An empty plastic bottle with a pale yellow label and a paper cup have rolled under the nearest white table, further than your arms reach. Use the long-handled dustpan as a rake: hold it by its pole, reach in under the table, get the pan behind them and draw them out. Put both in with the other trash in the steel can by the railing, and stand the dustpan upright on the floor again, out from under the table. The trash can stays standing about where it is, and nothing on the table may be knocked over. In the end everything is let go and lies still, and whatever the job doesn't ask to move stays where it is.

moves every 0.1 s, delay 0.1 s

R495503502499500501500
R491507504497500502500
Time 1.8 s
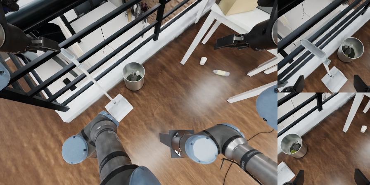C572 R585585326498588548600501501087 L416589327501589546600499499087

R477517509493501504500
R464526514488501506500
R447537519483502509500
R433545522479503511500
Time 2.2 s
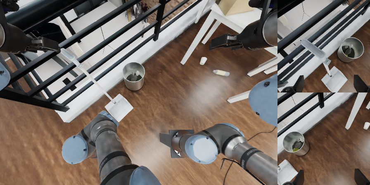C572 R579590329495591542600505500087 L416589327501589546600499499087

R422551523475504512500
R414554522473506512500
R410555521471507512500
R407554519471508511500
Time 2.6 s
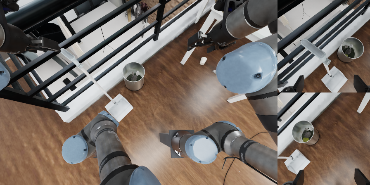C572 R560602335487596523599515494087 L416589327501589546600499499087

R405553517470510510500
R403552516470511509500
R402551515470512508500
R401550514471512507500
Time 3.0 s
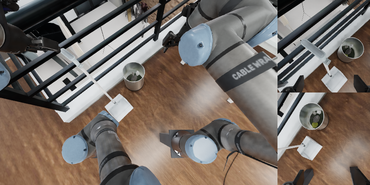C572 R538615339479598500596521482087 L416589327501589546600499499087

R401549513471512506500
R401548513472513505500
R400548512472513504500
R400548512473514504500
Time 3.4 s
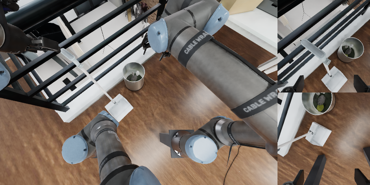C572 R514626343472594479592520467087 L416589327501589546600499499087

R400549512473514503500
R401549512474514503500
R401550513474514502500
R401550513475514502500
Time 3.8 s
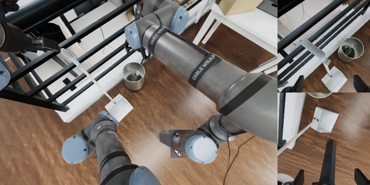C572 R490638346466586463587513452087 L416589327501589546600499499087

R402552513475514501500
R402553512476514501500
R403554512476514501500
R404555511477514501500
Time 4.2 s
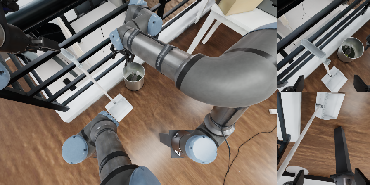C572 R466650349460577450580504441087 L416589327501589546600499499087

R405557509477513501500
R406558508478513502500
R415555504481511502500
R423552501483509502500
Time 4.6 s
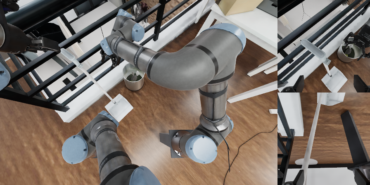C572 R444664352453566442573493432087 L416589327501589546600499499087

R441541497488507501500
R456532494491504501500
R472521494495503501500
R484513495497501501500
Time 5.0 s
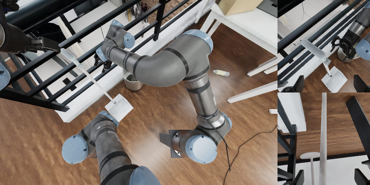C572 R430673351449560438570487430087 L416589327501589546600499499087

R491507497
R496504499
R498502499
R499502500
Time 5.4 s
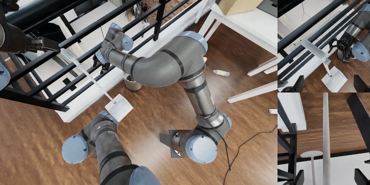C572 R428674351448558438570486429087 L416589327501589546600499499087

hold
hold
hold
hold
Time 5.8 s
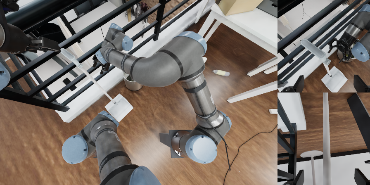C572 R428675351448558437570486430087 L416589327501589546600499499087

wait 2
R497502497500500499462
R495505494500500499462
R487514486500500499462
R481522478
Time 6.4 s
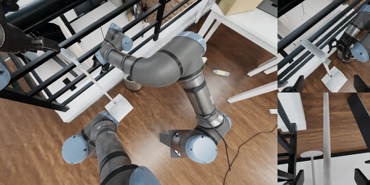C572 R427675350448559438570486430080 L416589327501589546600499499087

R477529471500500500469
R474532467500500500485
R476530468
R478528471
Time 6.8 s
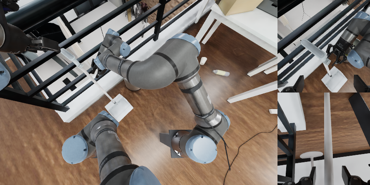C572 R421682344448559438570487430049 L416589327501589546600499499087

R483522477
R487517482
R492512487500501499460
R495508491500501499460
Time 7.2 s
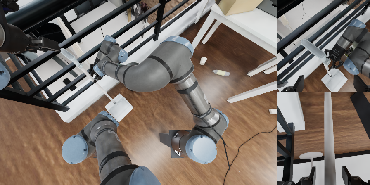C572 R417687338448559438570487430049 L416589327501589546600499499087

R497505495500500499460
R499504497
R500502498499500500460
R500502499499500500472
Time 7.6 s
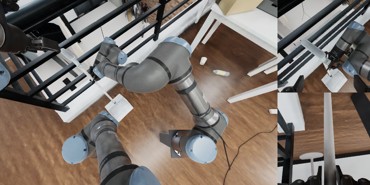C572 R416688337448559438569486429021 L416589327501589546600499499087

R500501499500500500479
R500501500500500500479
R501501500500500500479
hold
R504493500
R507485499500501500490
R529472496501505501490
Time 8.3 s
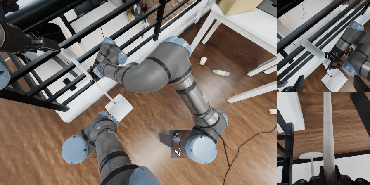C572 R416688337448559437570486430021 L416589327501589546600499499087

R550459495503508502490
R572455493504512504490
R589458491505514504490
R600464489506516505490
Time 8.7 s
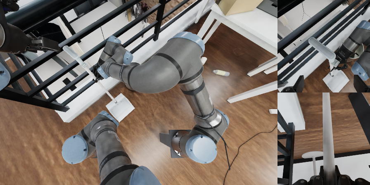C572 R429679335443559442565488425021 L416589327501589546600499499087

R607469488506517505490
R610474487507518505490
R612478487507519504490
R613481486507520504490
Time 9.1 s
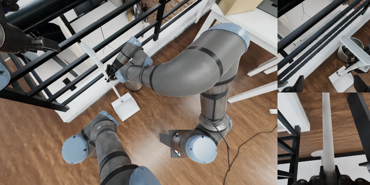C572 R454673332434559454554495416021 L416589327501589546600499499087

R613484486507521504490
R613486486507521504490
R613487487507522503490
R613488488507522503490
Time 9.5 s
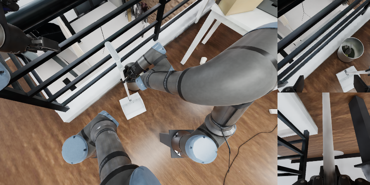C572 R482670329425559470538501408021 L416589327501589546600499499087

R613489489507523502490
R613490490507524502490
R613491492508525502490
R613492494508526501490
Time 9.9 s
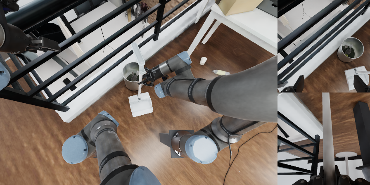C572 R509668326420559488520507402021 L416589327501589546600499499087

R613492496508526501490
R613492499508527500490
R613492502508528500490
R613492505509529500490
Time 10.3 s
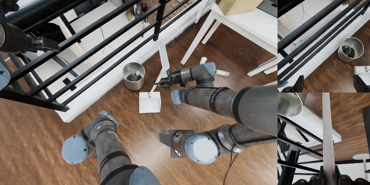C572 R536666326420559510498513401021 L416589327501589546600499499087

R612492508509530499490
R612491513510531498490
R612491517510532497490
R609491523510532496490
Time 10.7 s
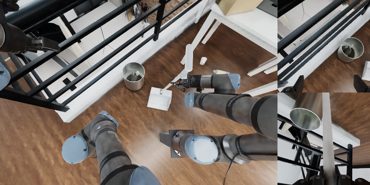C572 R563665328426558533473520406021 L416589327501589546600499499087

R607491528511532496490
R600491534511530495490
R593490540511529494490
R583491544512525493490
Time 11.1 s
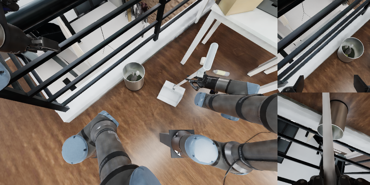C572 R588663335440557556451529418021 L416589327501589546600499499087

R576491548512523492490
R567493551512519491490
R560494553512516490490
R553496554512512489490
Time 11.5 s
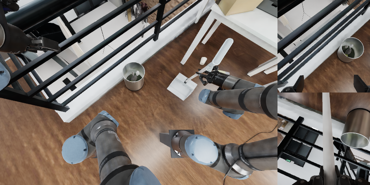C572 R606661346455555571440540431021 L416589327501589546600499499087

R548497555513510489490
R545500555513507488490
R542502555513505488490
R541506555513503488490
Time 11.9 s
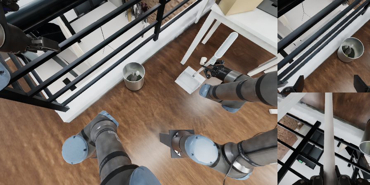C572 R617661360466551579439552440021 L416589327501589546600499499087

R540508554513501487490
R541512552513499487490
R541515551514498487490
R544519549514496486490
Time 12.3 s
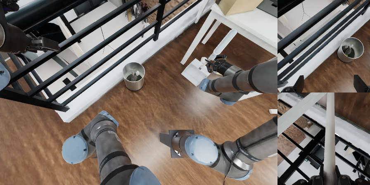C572 R627664372471546584445564446021 L416589327501589546600499499087

R545522548514495486490
R549525547514495486490
R552528546514494487490
R554531546514494488490
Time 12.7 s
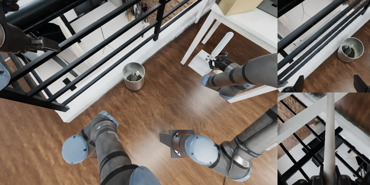C572 R637670384473539588455575452021 L416589327501589546600499499087

R556533547514495488490
R553531545512496490490
R550528543511497491490
R540521535508498493490
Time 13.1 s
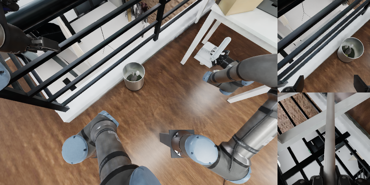C572 R650678395472532590464584459021 L416589327501589546600499499087

R532516529506498495490
R521509519504499497490
R513504512502499498490
R508501506
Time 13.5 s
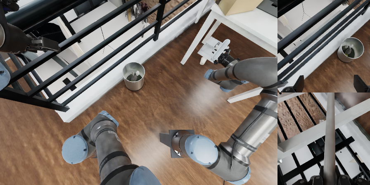C572 R657682402472530591468587462021 L416589327501589546600499499087

R505499503
R503498501
R502498500
R502498500
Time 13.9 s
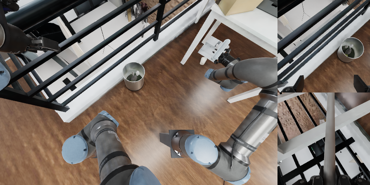C572 R658683402472530591468587462021 L416589327501589546600499499087

R501498500
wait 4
R503500504
R507502508501500499490
R517504520502500499490
R526508531502500498490
R533512539
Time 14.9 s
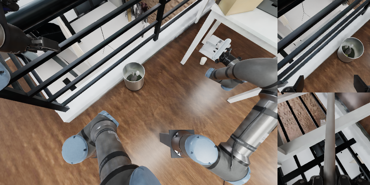C572 R661682405472529592469588463021 L416589327501589546600499499087

R537513544501500500490
R541522549498500502490
R544531552495500504490
R537535544493501506490
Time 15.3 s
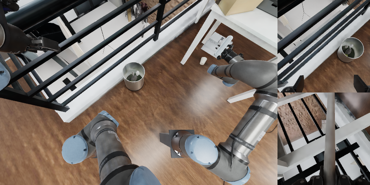C572 R670686417472528592469588463021 L416589327501589546600499499087

R529538535492501507490
R510529511493500506490
R493520491493500506490
R476508471494500505490
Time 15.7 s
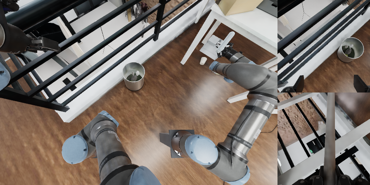C572 R676693423471532590465584459021 L416589327501589546600499499087

R463499456494500505490
R456488449495500504490
R452484445495500504490
R451483443495500505490
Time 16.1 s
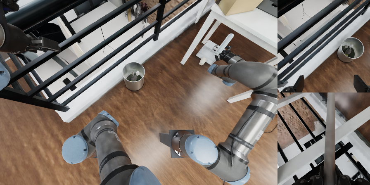C572 R668693413470535588461580455021 L416589327501589546600499499087

R451482442494500505490
R451482442494500505490
R451482442494500505490
R451482443494500505490
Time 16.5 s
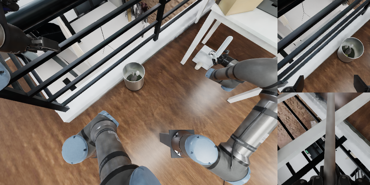C572 R656689399468538587458577451021 L416589327501589546600499499087

R451483443494500505490
R451483443494500505490
R452484443494500505490
R452485443494500505490
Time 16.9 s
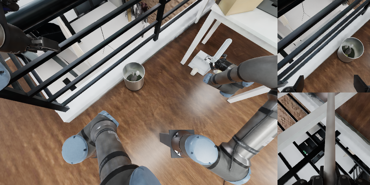C572 R644684386467541585455572448021 L416589327501589546600499499087

R452485444494500505490
R452486444494500505490
R453486444495500504490
R453487445495500504490
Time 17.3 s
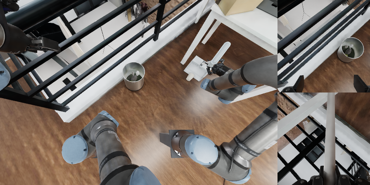C572 R633681372465543583452568444021 L416589327501589546600499499087

R454488445495500504490
R458489450495500504490
R461490454495500504490
R467492461496500504490
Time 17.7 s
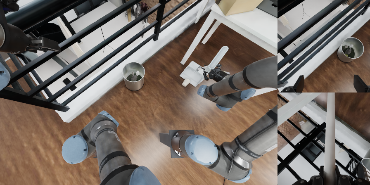C572 R622678360463546581450564442021 L416589327501589546600499499087

R472493467496500503490
R479495475497500502490
R484497481
R487498486
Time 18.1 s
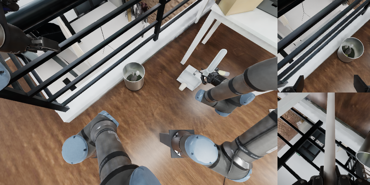C572 R616676352462547580449561440021 L416589327501589546600499499087

R489498488499500501490
R490498490
R491498490499500502490
R493499493
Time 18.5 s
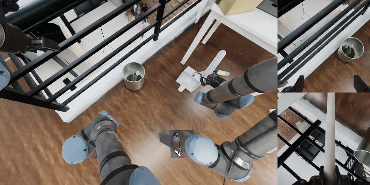C572 R614676350462547580448561440021 L416589327501589546600499499087

R495500495
R497500497
R498500498
hold
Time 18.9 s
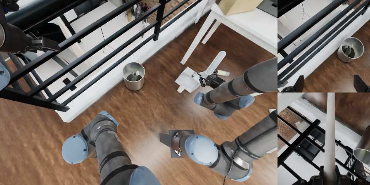C572 R613675349462547580448560439021 L416589327501589546600499499087

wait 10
R503499503
R506497506501500499490
R518494511502501497490
R528490515504501496490
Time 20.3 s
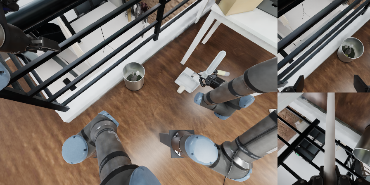C572 R613675349462547579448560439021 L416589327501589546600499499087

R546489516506503495490
R561488516507504493490
R574491515508505492490
R582494513509506492490
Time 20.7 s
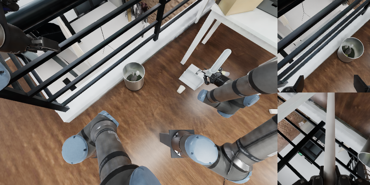C572 R624672353466545583449565444021 L416589327501589546600499499087

R587501514509507492490
R590505515509507492490
R593512518509506491490
R595516521508506491490
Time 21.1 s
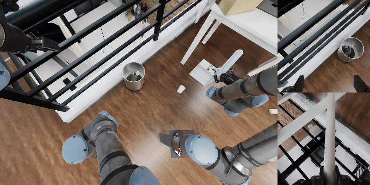C572 R645672357473541587451573452021 L416589327501589546600499499087

R597519519508505491490
R598520517508505491490
R600520514508505491490
R601519512508505491490
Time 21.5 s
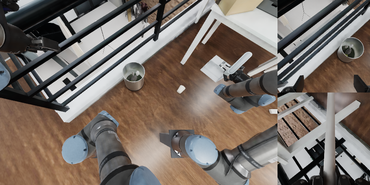C572 R668676361480536591455579459021 L416589327501589546600499499087

R600522516508504491490
R599524521508504491490
R595527534508503491490
R591528546507502492490
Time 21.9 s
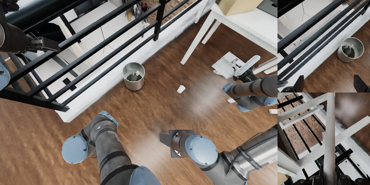C572 R692681366486531594460585466021 L416589327501589546600499499087

R587527555505501494490
R583524560503500497490
R576526559499500501490
R570528556496500504490
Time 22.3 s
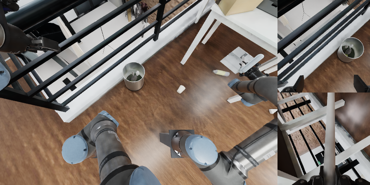C572 R713687379488528595463588469021 L416589327501589546600499499087

R552528542494500506490
R536526528494500507490
R508517504494500507490
R485509485495500506490
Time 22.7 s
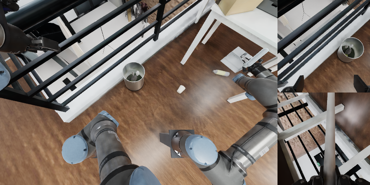C572 R725693389486532594459584465021 L416589327501589546600499499087

R465499467495500506490
R451490456495500506490
R444483450495500505490
R440481447495500505490
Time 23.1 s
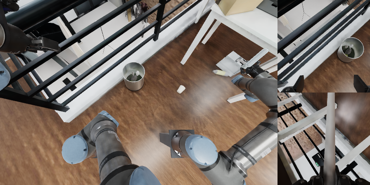C572 R716694382484535592455580462021 L416589327501589546600499499087

R439480445495500505490
R438479445495501506490
R439480445495501506490
R439480445495501506490
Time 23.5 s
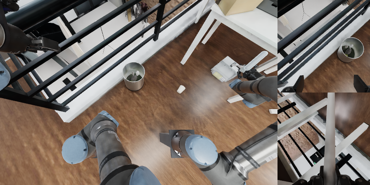C572 R701689369482538591451576458021 L416589327501589546600499499087

R439481446495500506490
R440481446495500506490
R440482447495500506490
R440482447495500505490
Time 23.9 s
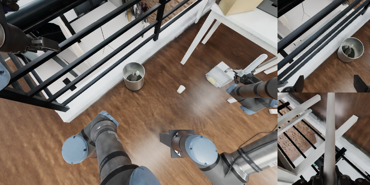C572 R686684356480541589447572455021 L416589327501589546600499499087

R440483447495500505490
R440484447495500505490
R441485448495500505490
R442486449495500506490
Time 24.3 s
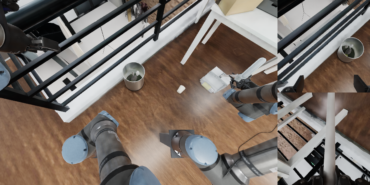C572 R671680344478544587443567452021 L416589327501589546600499499087

R448487453496500505490
R453489457496500505490
R460490464497500504490
R466492470497500503490
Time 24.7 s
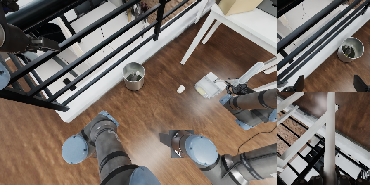C572 R659677333476546585441563450021 L416589327501589546600499499087

R474494477498500502490
R481496483
R486497487
R489498489499501501490
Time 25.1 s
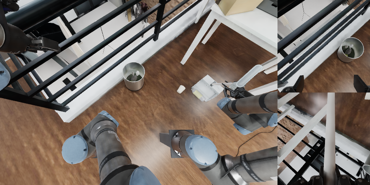C572 R653676328475547585439561448021 L416589327501589546600499499087

R490498490
R491498491
R493498493
R496499496
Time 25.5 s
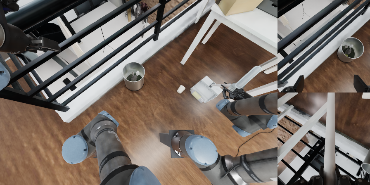C572 R650676326475548584439560448021 L416589327501589546600499499087

R498499497
hold
hold
hold
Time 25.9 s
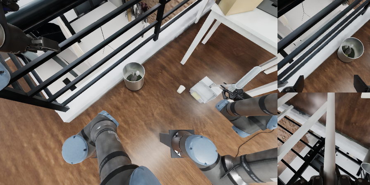C572 R650675325476548584438560448021 L416589327501589546600499499087

hold
R503497504
R505495508
R503484525500501501490
R500473542499502502490
R489463560497504504490
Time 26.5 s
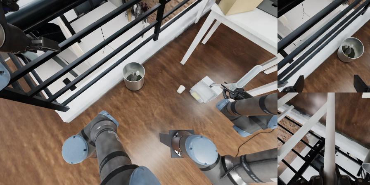C572 R650673328476548585438560449021 L416589327501589546600499499087

R481455574496506505490
R472453583494508507490
R466452588494510509490
R463455592493512510490
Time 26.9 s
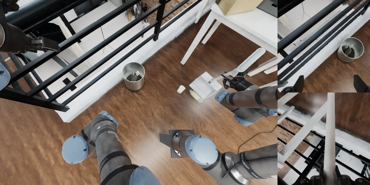C572 R646663346478550584433554450021 L416589327501589546600499499087

R461458595493514511490
R462465598493517513490
R463471600493519514490
R467482603493524516490
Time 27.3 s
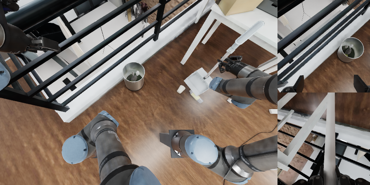C572 R638654369483553583422544456021 L416589327501589546600499499087

R471491605493527517490
R477504603494532519490
R483516599494535520490
R489526590496537521490
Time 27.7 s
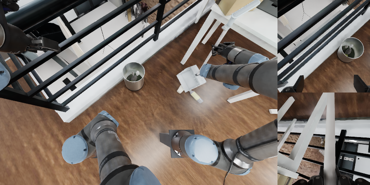C572 R632652394495556582408530474021 L416589327501589546600499499087

R493533582497537521490
R494536573499536521490
R495538567500534521490
R493538560502531520490
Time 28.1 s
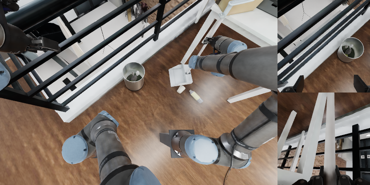C572 R631659413510559580401513503021 L416589327501589546600499499087

R491538556502529519490
R490538548503525517490
R489537542503521515490
R488538534503517512490
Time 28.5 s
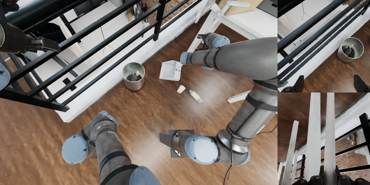C572 R629668426520559578404497527021 L416589327501589546600499499087

R489538527503514510490
R490539520502510508490
R492539515502508506490
R494537510501505504490
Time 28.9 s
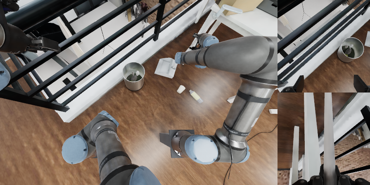C572 R627677432524559577408489537021 L416589327501589546600499499087

R496534507501503502490
R497528504
R498523502
R498516501500500500537
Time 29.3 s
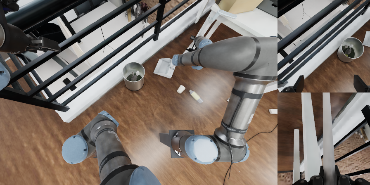C572 R626684433525559577409487539021 L416589327501589546600499499087

R498512501500500500537
R498508501500500500537
R498507501499500500537
R498506500499500500535
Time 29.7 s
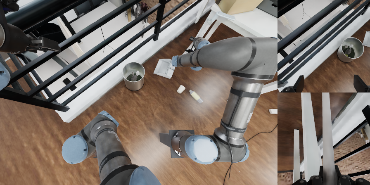C572 R626686433525558577409487539038 L416589327501589546600499499087

R498504501499500500520
R499504500499500501505
R499503500
hold
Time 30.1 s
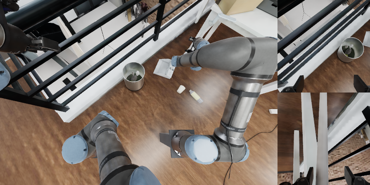C572 R626687433525559577409487539058 L416589327501589546600499499087

hold
hold
hold
hold
R500495495501500499530
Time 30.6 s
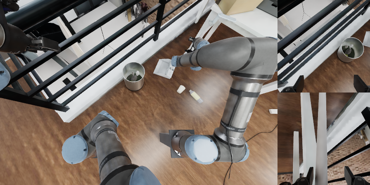C572 R626687433524559577409486539058 L416589327501589546600499499087

R498491491501500499530
R494481478501500499530
R490471466501500499530
R487469461500500499522
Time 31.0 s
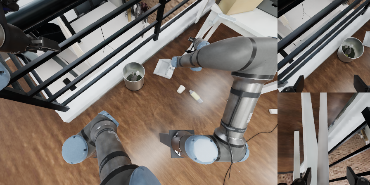C572 R625685430524559577409487539080 L416589327501589546600499499087

R487470459500500499508
R488487463497497494500
R491505468495494489500
R493532472490489479500
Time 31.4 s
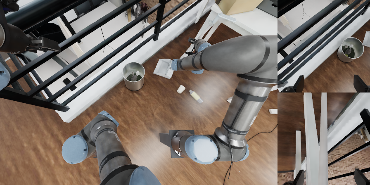C572 R622680421525559577408490538087 L416589327501589546600499499087

R496555475487485472500
R497576475483481465500
R498591474480479461500
R497598472478476458500
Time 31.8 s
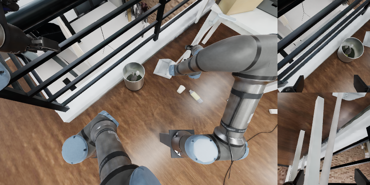C572 R621694415530561573405516526087 L416589327501589546600499499087

R497601470477475457500
R495601467476474457500
R494599465475473457500
R491597462475472458500
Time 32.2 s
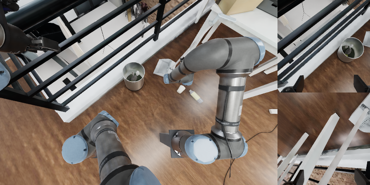C572 R620718408538563568414551499087 L416589327501589546600499499087

R490595459474472458500
R488592456474471459500
R487589454474471459500
R486585451474471460500
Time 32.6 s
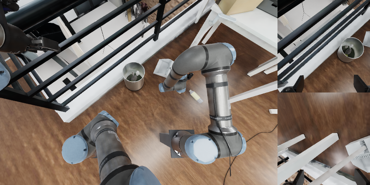C572 R618741398544564563440573468087 L416589327501589546600499499087

R485582450474471460500
R485579447474470460500
R485576446474470460500
R486572444474470461500
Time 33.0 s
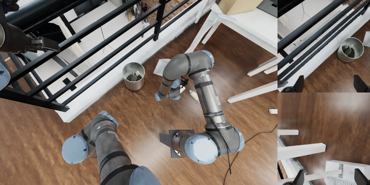C572 R614761386550562561477577440087 L416589327501589546600499499087

R488569442474469461500
R490565441474469461500
R493562440474469461500
R497559440474470460500
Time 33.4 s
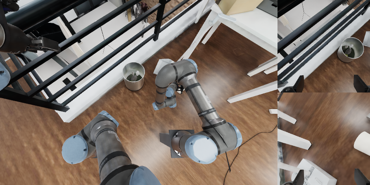C572 R611778372554559561518562424087 L416589327501589546600499499087

R501557440475470460500
R507556442475470460500
R512556443475470459500
R519556453477473463500
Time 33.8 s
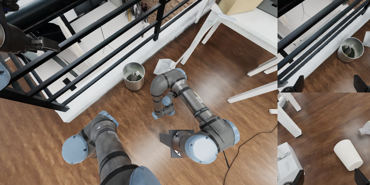C572 R611792358557554563554533423087 L416589327501589546600499499087

R524555463480476466500
R524545478486483475500
R522534491491488483500
R516522497495494490500
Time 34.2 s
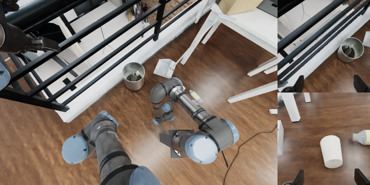C572 R616805350558549565573505432087 L416589327501589546600499499087

R510512500497497495500
R505506500498498498500
R503503500
hold
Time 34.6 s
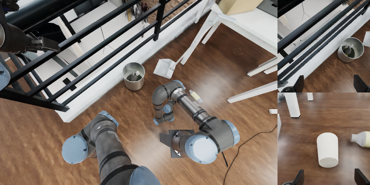C572 R619808350558548566575500434087 L416589327501589546600499499087

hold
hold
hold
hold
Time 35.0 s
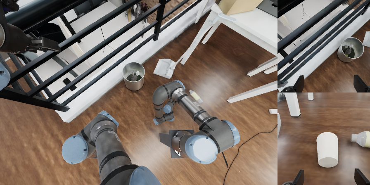C572 R619808350558549566575500434087 L416589327501589546600499499087

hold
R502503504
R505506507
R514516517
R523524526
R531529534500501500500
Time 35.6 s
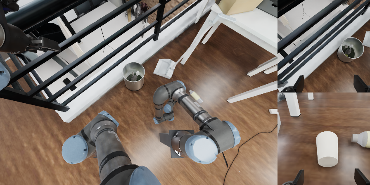C572 R621810352558548566575500434087 L416589327501589546600499499087

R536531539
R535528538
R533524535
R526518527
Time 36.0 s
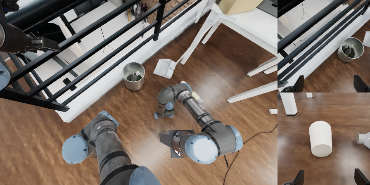C572 R629817361558548565575500433087 L416589327501589546600499499087

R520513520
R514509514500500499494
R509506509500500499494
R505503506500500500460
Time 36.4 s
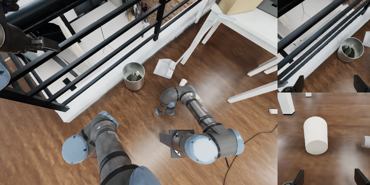C572 R634820366558548565575500433087 L416589327501589546600499499087

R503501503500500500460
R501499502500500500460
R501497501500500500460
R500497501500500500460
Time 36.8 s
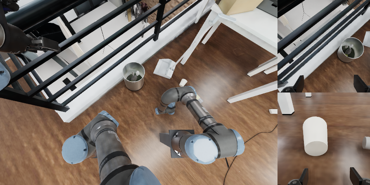C572 R635821367558548565575500433059 L416589327501589546600499499087

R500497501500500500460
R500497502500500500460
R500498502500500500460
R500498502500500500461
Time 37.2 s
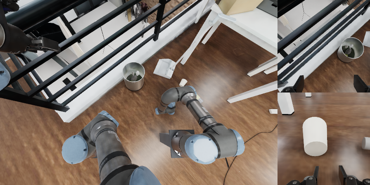C572 R635820366558548565575500433028 L416589327501589546600499499087

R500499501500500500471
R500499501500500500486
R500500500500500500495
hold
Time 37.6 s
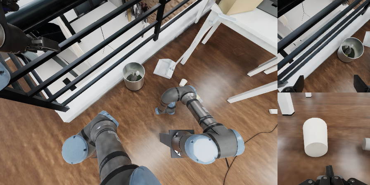C572 R635820367558548565575500433000 L416589327501589546600499499087

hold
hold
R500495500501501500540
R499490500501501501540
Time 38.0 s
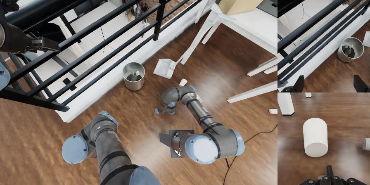C572 R635820367558548565575500433000 L416589327501589546600499499087

R505476507503506505540
R510465515506510509540
R524458532512520517540
R537456545516528524540
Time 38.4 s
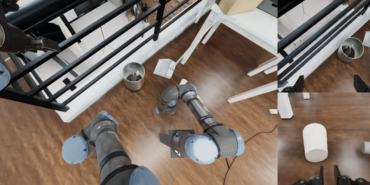C572 R636814369560549564571506429036 L416589327501589546600499499087

R549459556521536530540
R557463562523540535540
R560469562525543537540
R562473561526544538535
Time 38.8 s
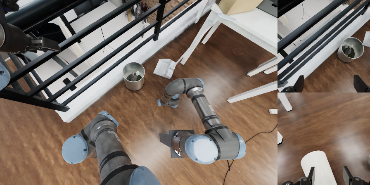C572 R648805382564555554542534416067 L416589327501589546600499499087

R559477557526546539520
R556480552525546539509
R549483546524547539506
R543486540522547539500
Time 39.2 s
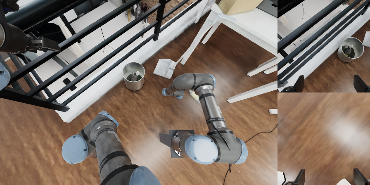C572 R662800396563565542494558419087 L416589327501589546600499499087

R533489533520548539500
R525492527518549539500
R514494520516550539500
R506496514514551539500
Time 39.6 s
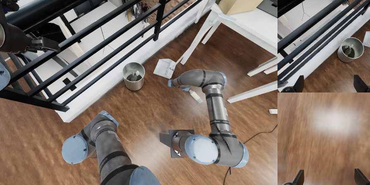C572 R670798403554579531446560441087 L416589327501589546600499499087

R497497508511553538500
R489497503508554537500
R481497497505555536500
R475497493502556535500
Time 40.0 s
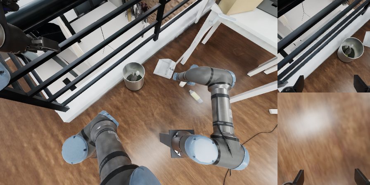C572 R669798405537591519411540479087 L416589327501589546600499499087

R468496489499557533500
R463496486496557532500
R458499483493556529500
R455501482490555527500
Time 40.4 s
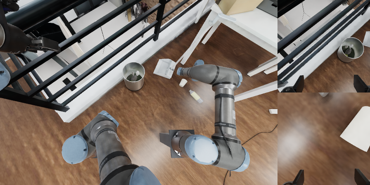C572 R661798402515599505404514523087 L416589327501589546600499499087

R463506484491543521500
R471510488493532515500
R482509493495520509500
R490508495497511505500
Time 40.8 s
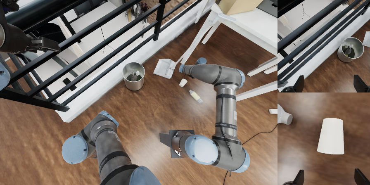C572 R652798399499600496416501554087 L416589327501589546600499499087

R495507496498505502500
R497504497
R499503498
R499503499
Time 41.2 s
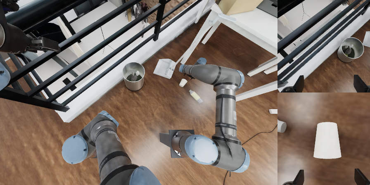C572 R651800398497600495419500558087 L416589327501589546600499499087

R499503499
R499502499
hold
hold
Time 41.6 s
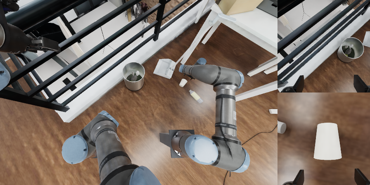C572 R651800398497600495419500558087 L416589327501589546600499499087

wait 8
R501503501
R501508502
R500521502
R499534501
R499544499
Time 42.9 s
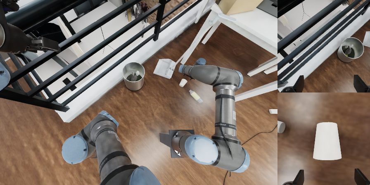C572 R651803398497600495419500558087 L416589327501589546600499499087

R498549498
R498546497
R498542497
R498534497
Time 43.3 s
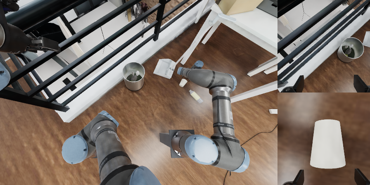C572 R651814398497600495418500558087 L416589327501589546600499499087

R498527497
R499519498500501500474
R499513498500501500474
R499508499500501500474
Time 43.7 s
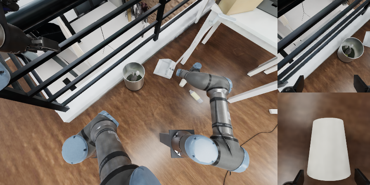C572 R650820398497600495419500558087 L416589327501589546600499499087

R499505499
R499503499500500501481
R499502499500500501490
R499502499500500501490
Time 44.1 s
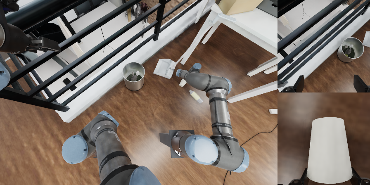C572 R650820398497600495419500558071 L416589327501589546600499499087

R500502498500500500490
R500502498
R500502498
R500502498
R500502498
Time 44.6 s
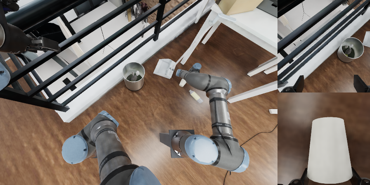C572 R650820398496600495419500558071 L416589327501589546600499499087

R500502498
R500502498
R500502498
R500497498
R499492498
R492482493
R484472490
R467468482
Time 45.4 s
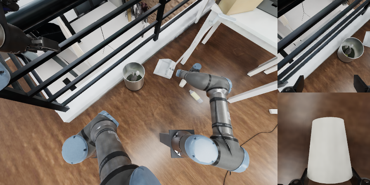C572 R649819396496600495419500558071 L416589327501589546600499499087

R451470472
R436478460
R426484451
R420490445
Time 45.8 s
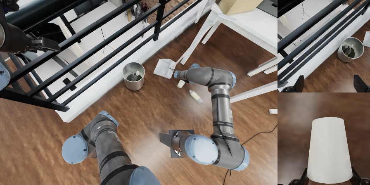C572 R637813389497600495419500558071 L416589327501589546600499499087

R418493441
R419495438
R420496435
R428498438
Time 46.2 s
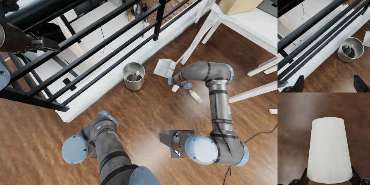C572 R617812374497600495419500558071 L416589327501589546600499499087

R434500441
R446506450
R455512459
R468518470
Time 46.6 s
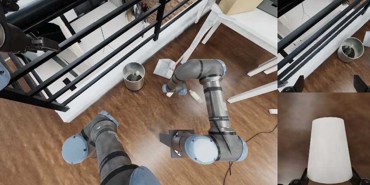C572 R601813361497600495419500558071 L416589327501589546600499499087

R478523478
R487522486
R492519492
R496513497501500500516
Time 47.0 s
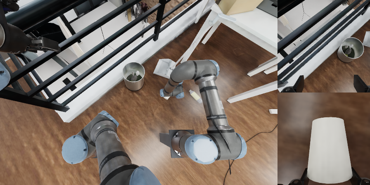C572 R596818356497600495419500558071 L416589327501589546600499499087

R497509499501500500516
R497505498495500504516
R497503497490500508516
R495502494480500514515
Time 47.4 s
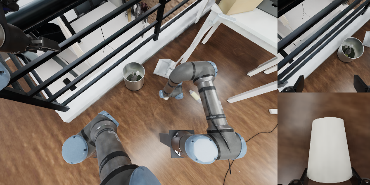C572 R595820355495600493419500558087 L416589327501589546600499499087

R495500492473500519500
R493498492468500522500
R493496492466500524500
R493496491465501525500
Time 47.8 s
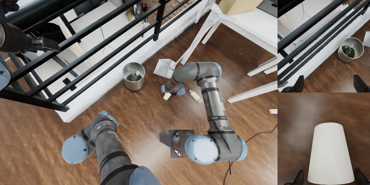C572 R594821353480593471418500558087 L416589327501589546600499499087

R493496489465501525500
R493496490466501524500
R493495490467501524500
R495495492472501520500
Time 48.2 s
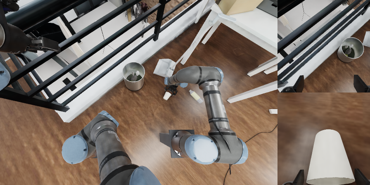C572 R592821350462575446419500558087 L416589327501589546600499499087

R496495494477500516500
R498496496484500511500
R499497497490500507500
R499498498495500504460
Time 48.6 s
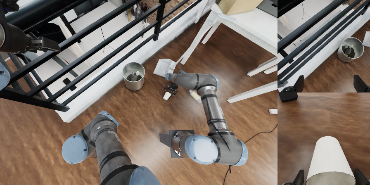C572 R591820349453558434419500558087 L416589327501589546600499499087

R500498499498500502460
R500497500499500501460
R500496500
R500497500500500500460
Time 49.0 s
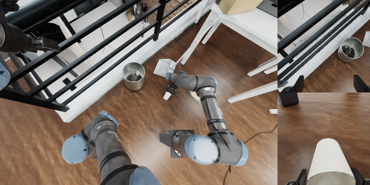C572 R591820348452556433419500558071 L416589327501589546600499499087

R500498500500500500460
R500498501500500499460
R500498502501500499460
R501498503
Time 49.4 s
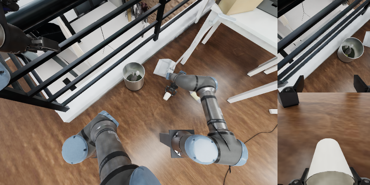C572 R591820348452556433419500558071 L416589327501589546600499499087

R501498502
R500498502
hold
hold
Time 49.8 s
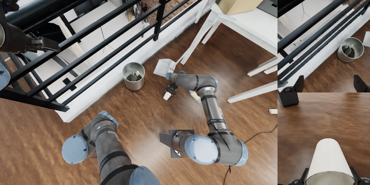C572 R591819348452557433419500558071 L416589327501589546600499499087

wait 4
R500495500
R500489501
R496473506499500498490
R493459511499500496490
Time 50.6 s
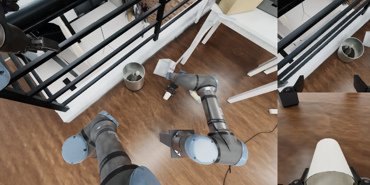C572 R591817348452557433419500558071 L416589327501589546600499499087

R484441519498500491490
R476427525498500486490
R466418529497500481490
R458413532498501477490
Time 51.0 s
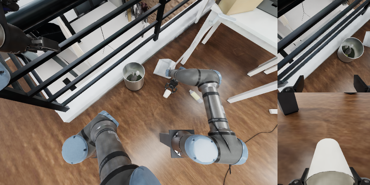C572 R587803354457559432419508558071 L416589327501589546600499499087

R451412532498501474490
R446413531499502472490
R441414530501503469490
R437416529503504467490
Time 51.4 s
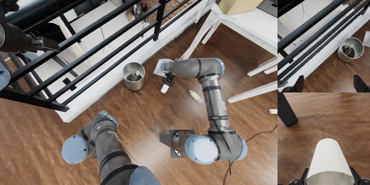C572 R575782362470566431423527558071 L416589327501589546600499499087

R433418527505505466490
R430420526507506465490
R428423526510508463490
R425424526513509462490
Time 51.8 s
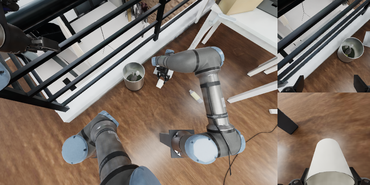C572 R559762369488574434437545563071 L416589327501589546600499499087

R423427527517511462490
R421430528520513462490
R418434531524515463490
R416437532527516463490
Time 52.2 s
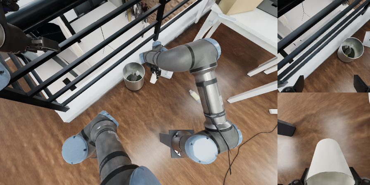C572 R540745376509583445459553574071 L416589327501589546600499499087

R415444534531518466490
R414451535533518469490
R423466533531517475490
R432481530529515480490
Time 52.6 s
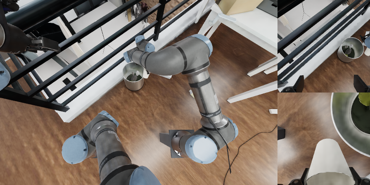C572 R521732384528589464485541590071 L416589327501589546600499499087

R450496522521511486490
R466507515515508491490
R481511508509504495490
R490510504505502497490
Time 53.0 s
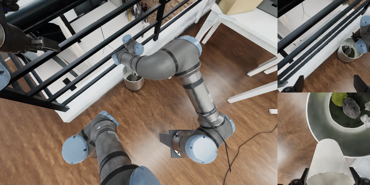C572 R509731389536591477497526597071 L416589327501589546600499499087

R495507502
R498505501
R499503500
R500503500
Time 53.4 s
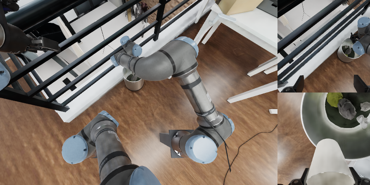C572 R508732390537591478498524597071 L416589327501589546600499499087

R500502500
hold
hold
hold
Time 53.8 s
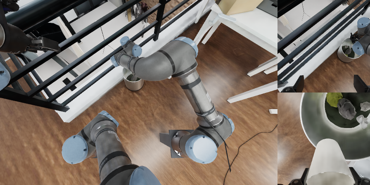C572 R508733390537590479498524597071 L416589327501589546600499499087

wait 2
R500505499500502500490
R500511499500504500490
R499527497500508500490
R499541496501512501490
R499562494502515501490
R499578492502518500490
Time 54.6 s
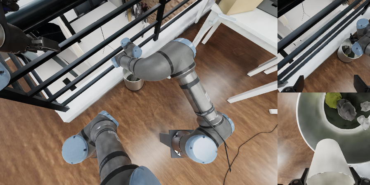C572 R507740389535591476505523597071 L416589327501589546600499499087

R500590493502516500490
R500598494501513500490
R501596496501509500490
R501592497500505500490
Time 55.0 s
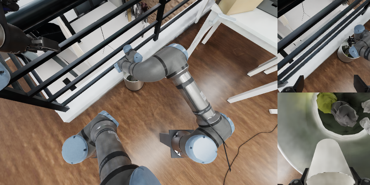C572 R507762387532591474517522596071 L416589327501589546600499499087

R501579498500503500490
R501568499
R501555499
R502545499
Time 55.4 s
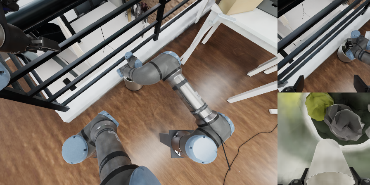C572 R507780387531591473519522596071 L416589327501589546600499499087

R502534499
R502525499
R501516500500500500514
R501510500500500500512
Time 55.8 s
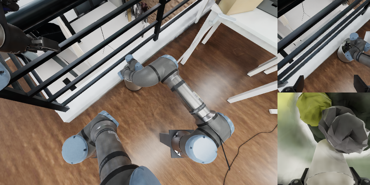C572 R507788387531591473520522596071 L416589327501589546600499499087

R501506500500500500512
R501503500500500500512
R501502500500500500512
hold
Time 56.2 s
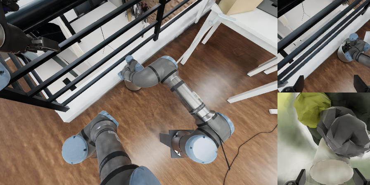C572 R507789387531591473520522596083 L416589327501589546600499499087

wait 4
R499493501
R498487502
R496470503
R494452505
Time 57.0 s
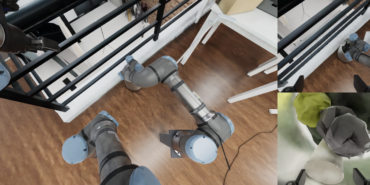C572 R507788387531591473520522596083 L416589327501589546600499499087

R494430505
R495413504
R496405502
R497401501
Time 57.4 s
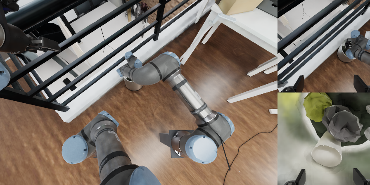C572 R506772388531591473520522596083 L416589327501589546600499499087

R507413500
R516426500500501501500
R539447500499502501500
R560463501498502501500
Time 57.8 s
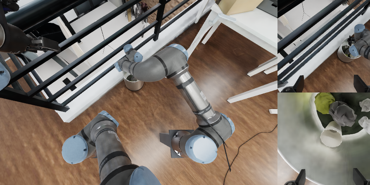C572 R509752388531591473520522595083 L416589327501589546600499499087

R579480498498503502500
R593492496497503502500
R601502492497503503500
R605508488497504503500
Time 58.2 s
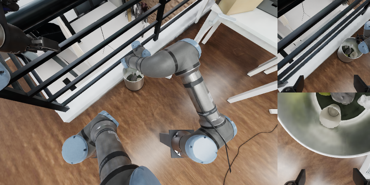C572 R528748388529591470522525594083 L416589327501589546600499499087

R607513483497504504500
R607515480497505504500
R606518476498506505500
R605519473498507506500
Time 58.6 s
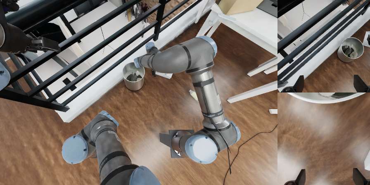C572 R554752383525591466524528593083 L416589327501589546600499499087

R604520470498508507500
R603521467499508508500
R601522464499509510500
R600524462500510511500
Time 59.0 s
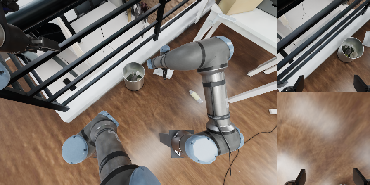C572 R579757376517592464529531591083 L416589327501589546600499499087

R599525460501512512500
R598528457502513513500
R597530455504515515500
R596531455505516516500
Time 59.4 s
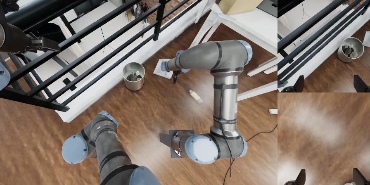C572 R604763367504593464534533588083 L416589327501589546600499499087

R595532456508518517500
R595533456510519518500
R595533457513520519500
R596533458515521519500
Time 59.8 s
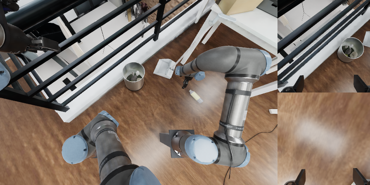C572 R627771356485595471543533584083 L416589327501589546600499499087

R596533458518522518500
R596532459520522517500
R596531458523523515500
R596530457524523514500
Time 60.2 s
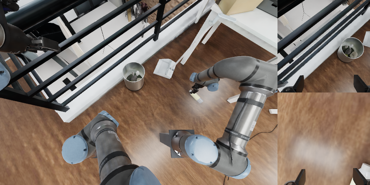C572 R650779346467594490553527580083 L416589327501589546600499499087

R595530454526523512500
R595529452527522510500
R592531450528522507500
R589532448528522505500
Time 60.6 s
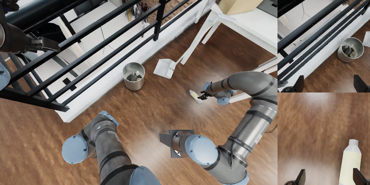C572 R673787335459589517566517573083 L416589327501589546600499499087

R575536454526519503500
R562539460523517501500
R541536473517512501500
R524532484511508500500
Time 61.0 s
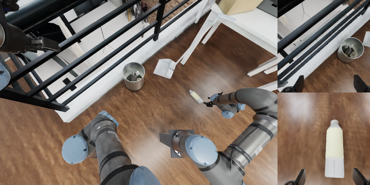C572 R690796324462582542577504564083 L416589327501589546600499499087

R512522492506505500500
R505514497503502500500
R502508499
R500504500
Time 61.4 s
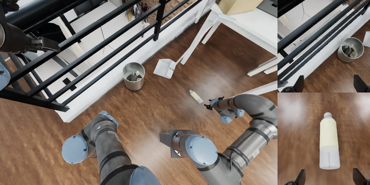C572 R693801322463580547579500561083 L416589327501589546600499499087

hold
hold
hold
hold
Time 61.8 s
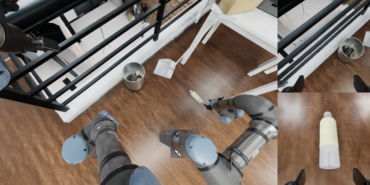C572 R693802322463580547579500561083 L416589327501589546600499499087

hold
R499504503
R499508506
R495521514
R491533521
R486542526
R483547529
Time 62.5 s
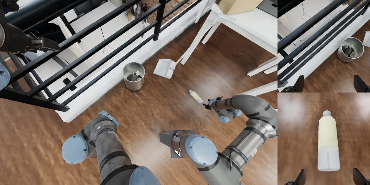C572 R692807325463580547579500561083 L416589327501589546600499499087

R482544526
R483539523
R485531518
R488523514
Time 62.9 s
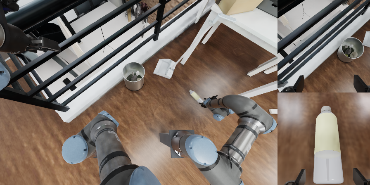C572 R688817332463580547579500561083 L416589327501589546600499499087

R492516510500500500460
R495510507500500500460
R497506504500500500460
R498503502
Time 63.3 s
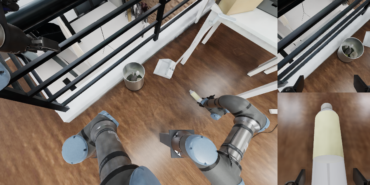C572 R686821334463580547579500561076 L416589327501589546600499499087

R499501501500500500460
R499501501500500500460
R499500501500500500460
R499500501500500500460
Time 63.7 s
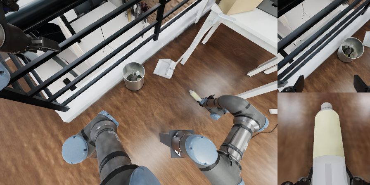C572 R686822334463580548579500561053 L416589327501589546600499499087

R500500500500500500460
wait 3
R500494501
R499488502
R495474511500496499490
R492459520499494499490
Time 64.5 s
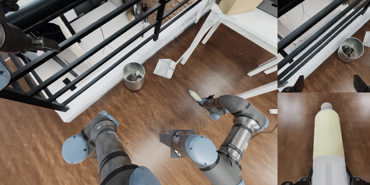C572 R685820334463580547579500561053 L416589327501589546600499499087

R481445535499488497490
R471436546498484496490
R459431554498479495490
R450429560497476494490
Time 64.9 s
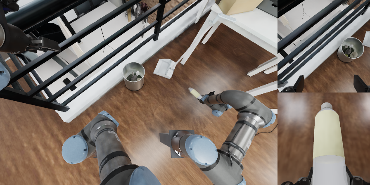C572 R680808343460581542572499569053 L416589327501589546600499499087

R442430561497474494490
R436431561497473493490
R431433558498472493490
R427434556498472493490
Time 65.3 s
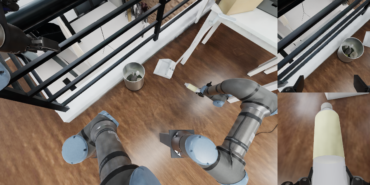C572 R666791358456584531556498583053 L416589327501589546600499499087

R423436552499471492490
R419437550499471492490
R416439546499470492490
R413440543500470491490
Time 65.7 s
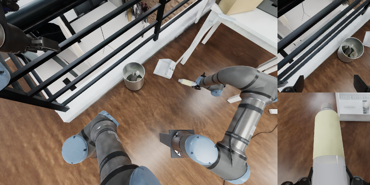C572 R648776370456588519534497594053 L416589327501589546600499499087

R411441539500469491490
R409442536501469491490
R407444532502468490490
R405445529502468490490
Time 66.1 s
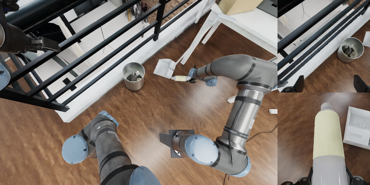C572 R627763380459591508508495600053 L416589327501589546600499499087

R404446526503468490490
R403447524504468490490
R402449522505468490490
R401450521506467489490
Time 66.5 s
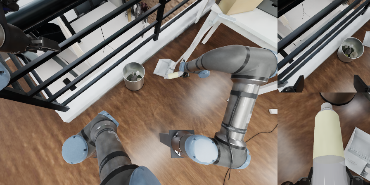C572 R603750387466594500481493598053 L416589327501589546600499499087

R399452520508467489490
R398453520509467489490
R397455521511468489490
R397457521513469489490
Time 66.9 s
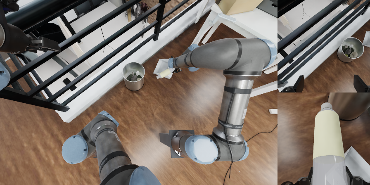C572 R579739392475597498454490588053 L416589327501589546600499499087

R397459522515470489490
R396460524516471489490
R396462525518473490490
R395463526519474491490
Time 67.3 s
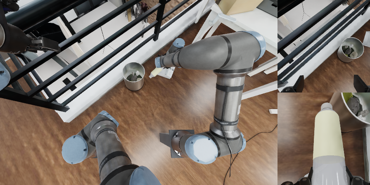C572 R555730398484599504433486573053 L416589327501589546600499499087

R394464526520476492490
R393466526521477493490
R392467527523479495490
R391467527524480496490
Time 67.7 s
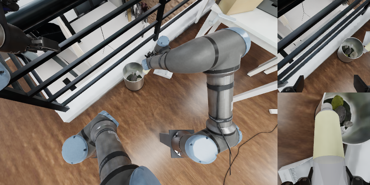C572 R529723404489598518419481555053 L416589327501589546600499499087

R391470526525482498490
R391474525525484499490
R400484521523487500490
R409492518522489501490
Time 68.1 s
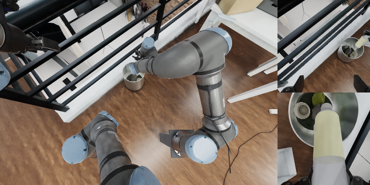C572 R504716411487593536411473537053 L416589327501589546600499499087

R432502513517492501490
R452510508512495501490
R472510505507497501490
R485508503504498501490
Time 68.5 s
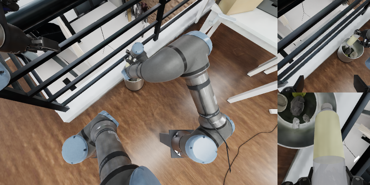C572 R488717414483587547409468528053 L416589327501589546600499499087

R492504501
R496502501
R498500501
hold
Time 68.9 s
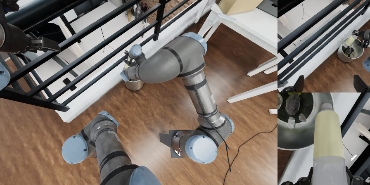C572 R486718414482586548409467526053 L416589327501589546600499499087

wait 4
R500506500
R499512500
R499528500
R499542501
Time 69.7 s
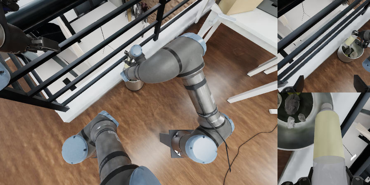C572 R486719415482586548409467526053 L416589327501589546600499499087

R499562500
R500578500500501500490
R500591499
R501599499
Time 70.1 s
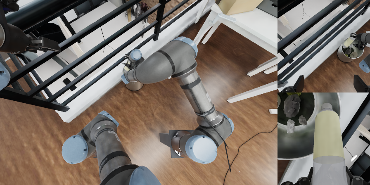C572 R485735415482586548409467526053 L416589327501589546600499499087

R501596498
R501592499
R501579499
R501568499
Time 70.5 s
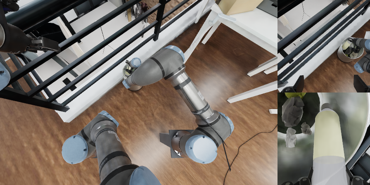C572 R485758415483586548410467527053 L416589327501589546600499499087

R501555499
R501545499
R501534499
R501525499
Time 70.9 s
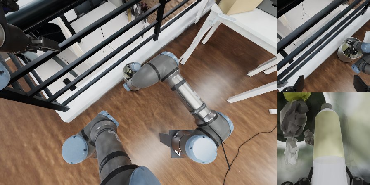C572 R486770415483586548410467527053 L416589327501589546600499499087

R501516499500500499517
R501510499500500499517
R501506500500500500517
R501503500500500500517
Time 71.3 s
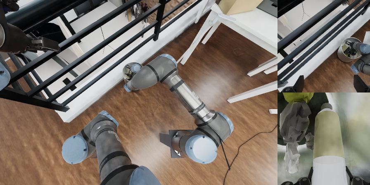C572 R486774414483586548409467527053 L416589327501589546600499499087

R501502500500500500517
R501501500500500500505
hold
hold
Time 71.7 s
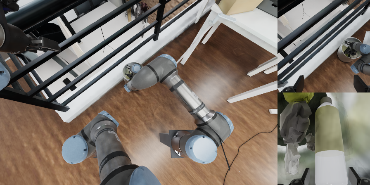C572 R486775414483586548409467526070 L416589327501589546600499499087

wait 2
R500494499
R501489498
R501474495
R501458494
R501438495
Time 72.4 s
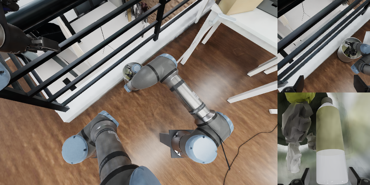C572 R487772414483586548409467527070 L416589327501589546600499499087

R500422495
R499409497
R499401498
R500397496
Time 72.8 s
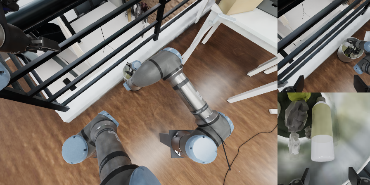C572 R487753413483586548409467527070 L416589327501589546600499499087

R501396494
R505407486
R509418479
R510439477
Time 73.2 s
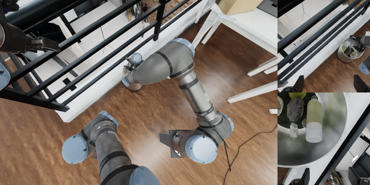C572 R487730411483586548409467527070 L416589327501589546600499499087

R510456478
R507473484
R504484489
R501491494
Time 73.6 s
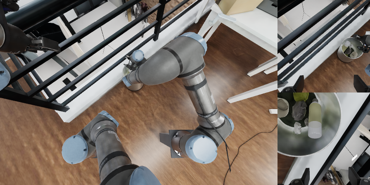C572 R490720406483586548409467527070 L416589327501589546600499499087

R500494497
R499496499
R499497499
R499497500
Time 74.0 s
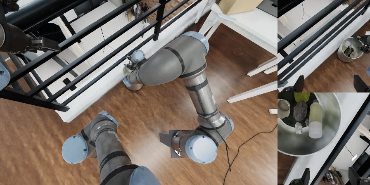C572 R490719405483586548409467527070 L416589327501589546600499499087

R499498500
hold
hold
hold
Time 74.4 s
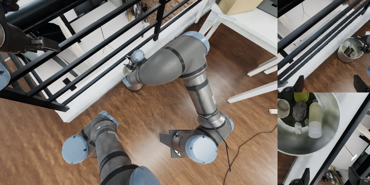C572 R490718405483586548409467527070 L416589327501589546600499499087

hold
hold
hold
hold
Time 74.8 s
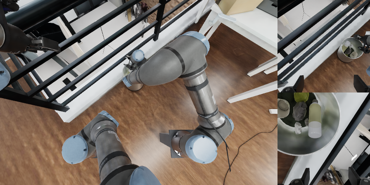C572 R490718405483586548409467527070 L416589327501589546600499499087

hold
hold
hold
hold
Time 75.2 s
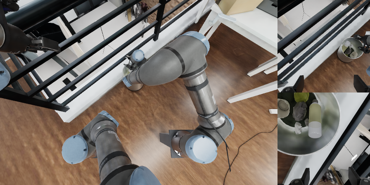C572 R490718405483586548409467527070 L416589327501589546600499499087

hold
hold
hold
hold
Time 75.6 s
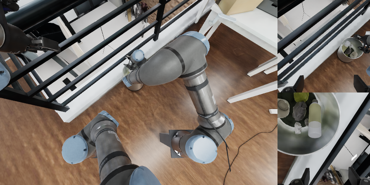C572 R490718405483586548409467527070 L416589327501589546600499499087

done
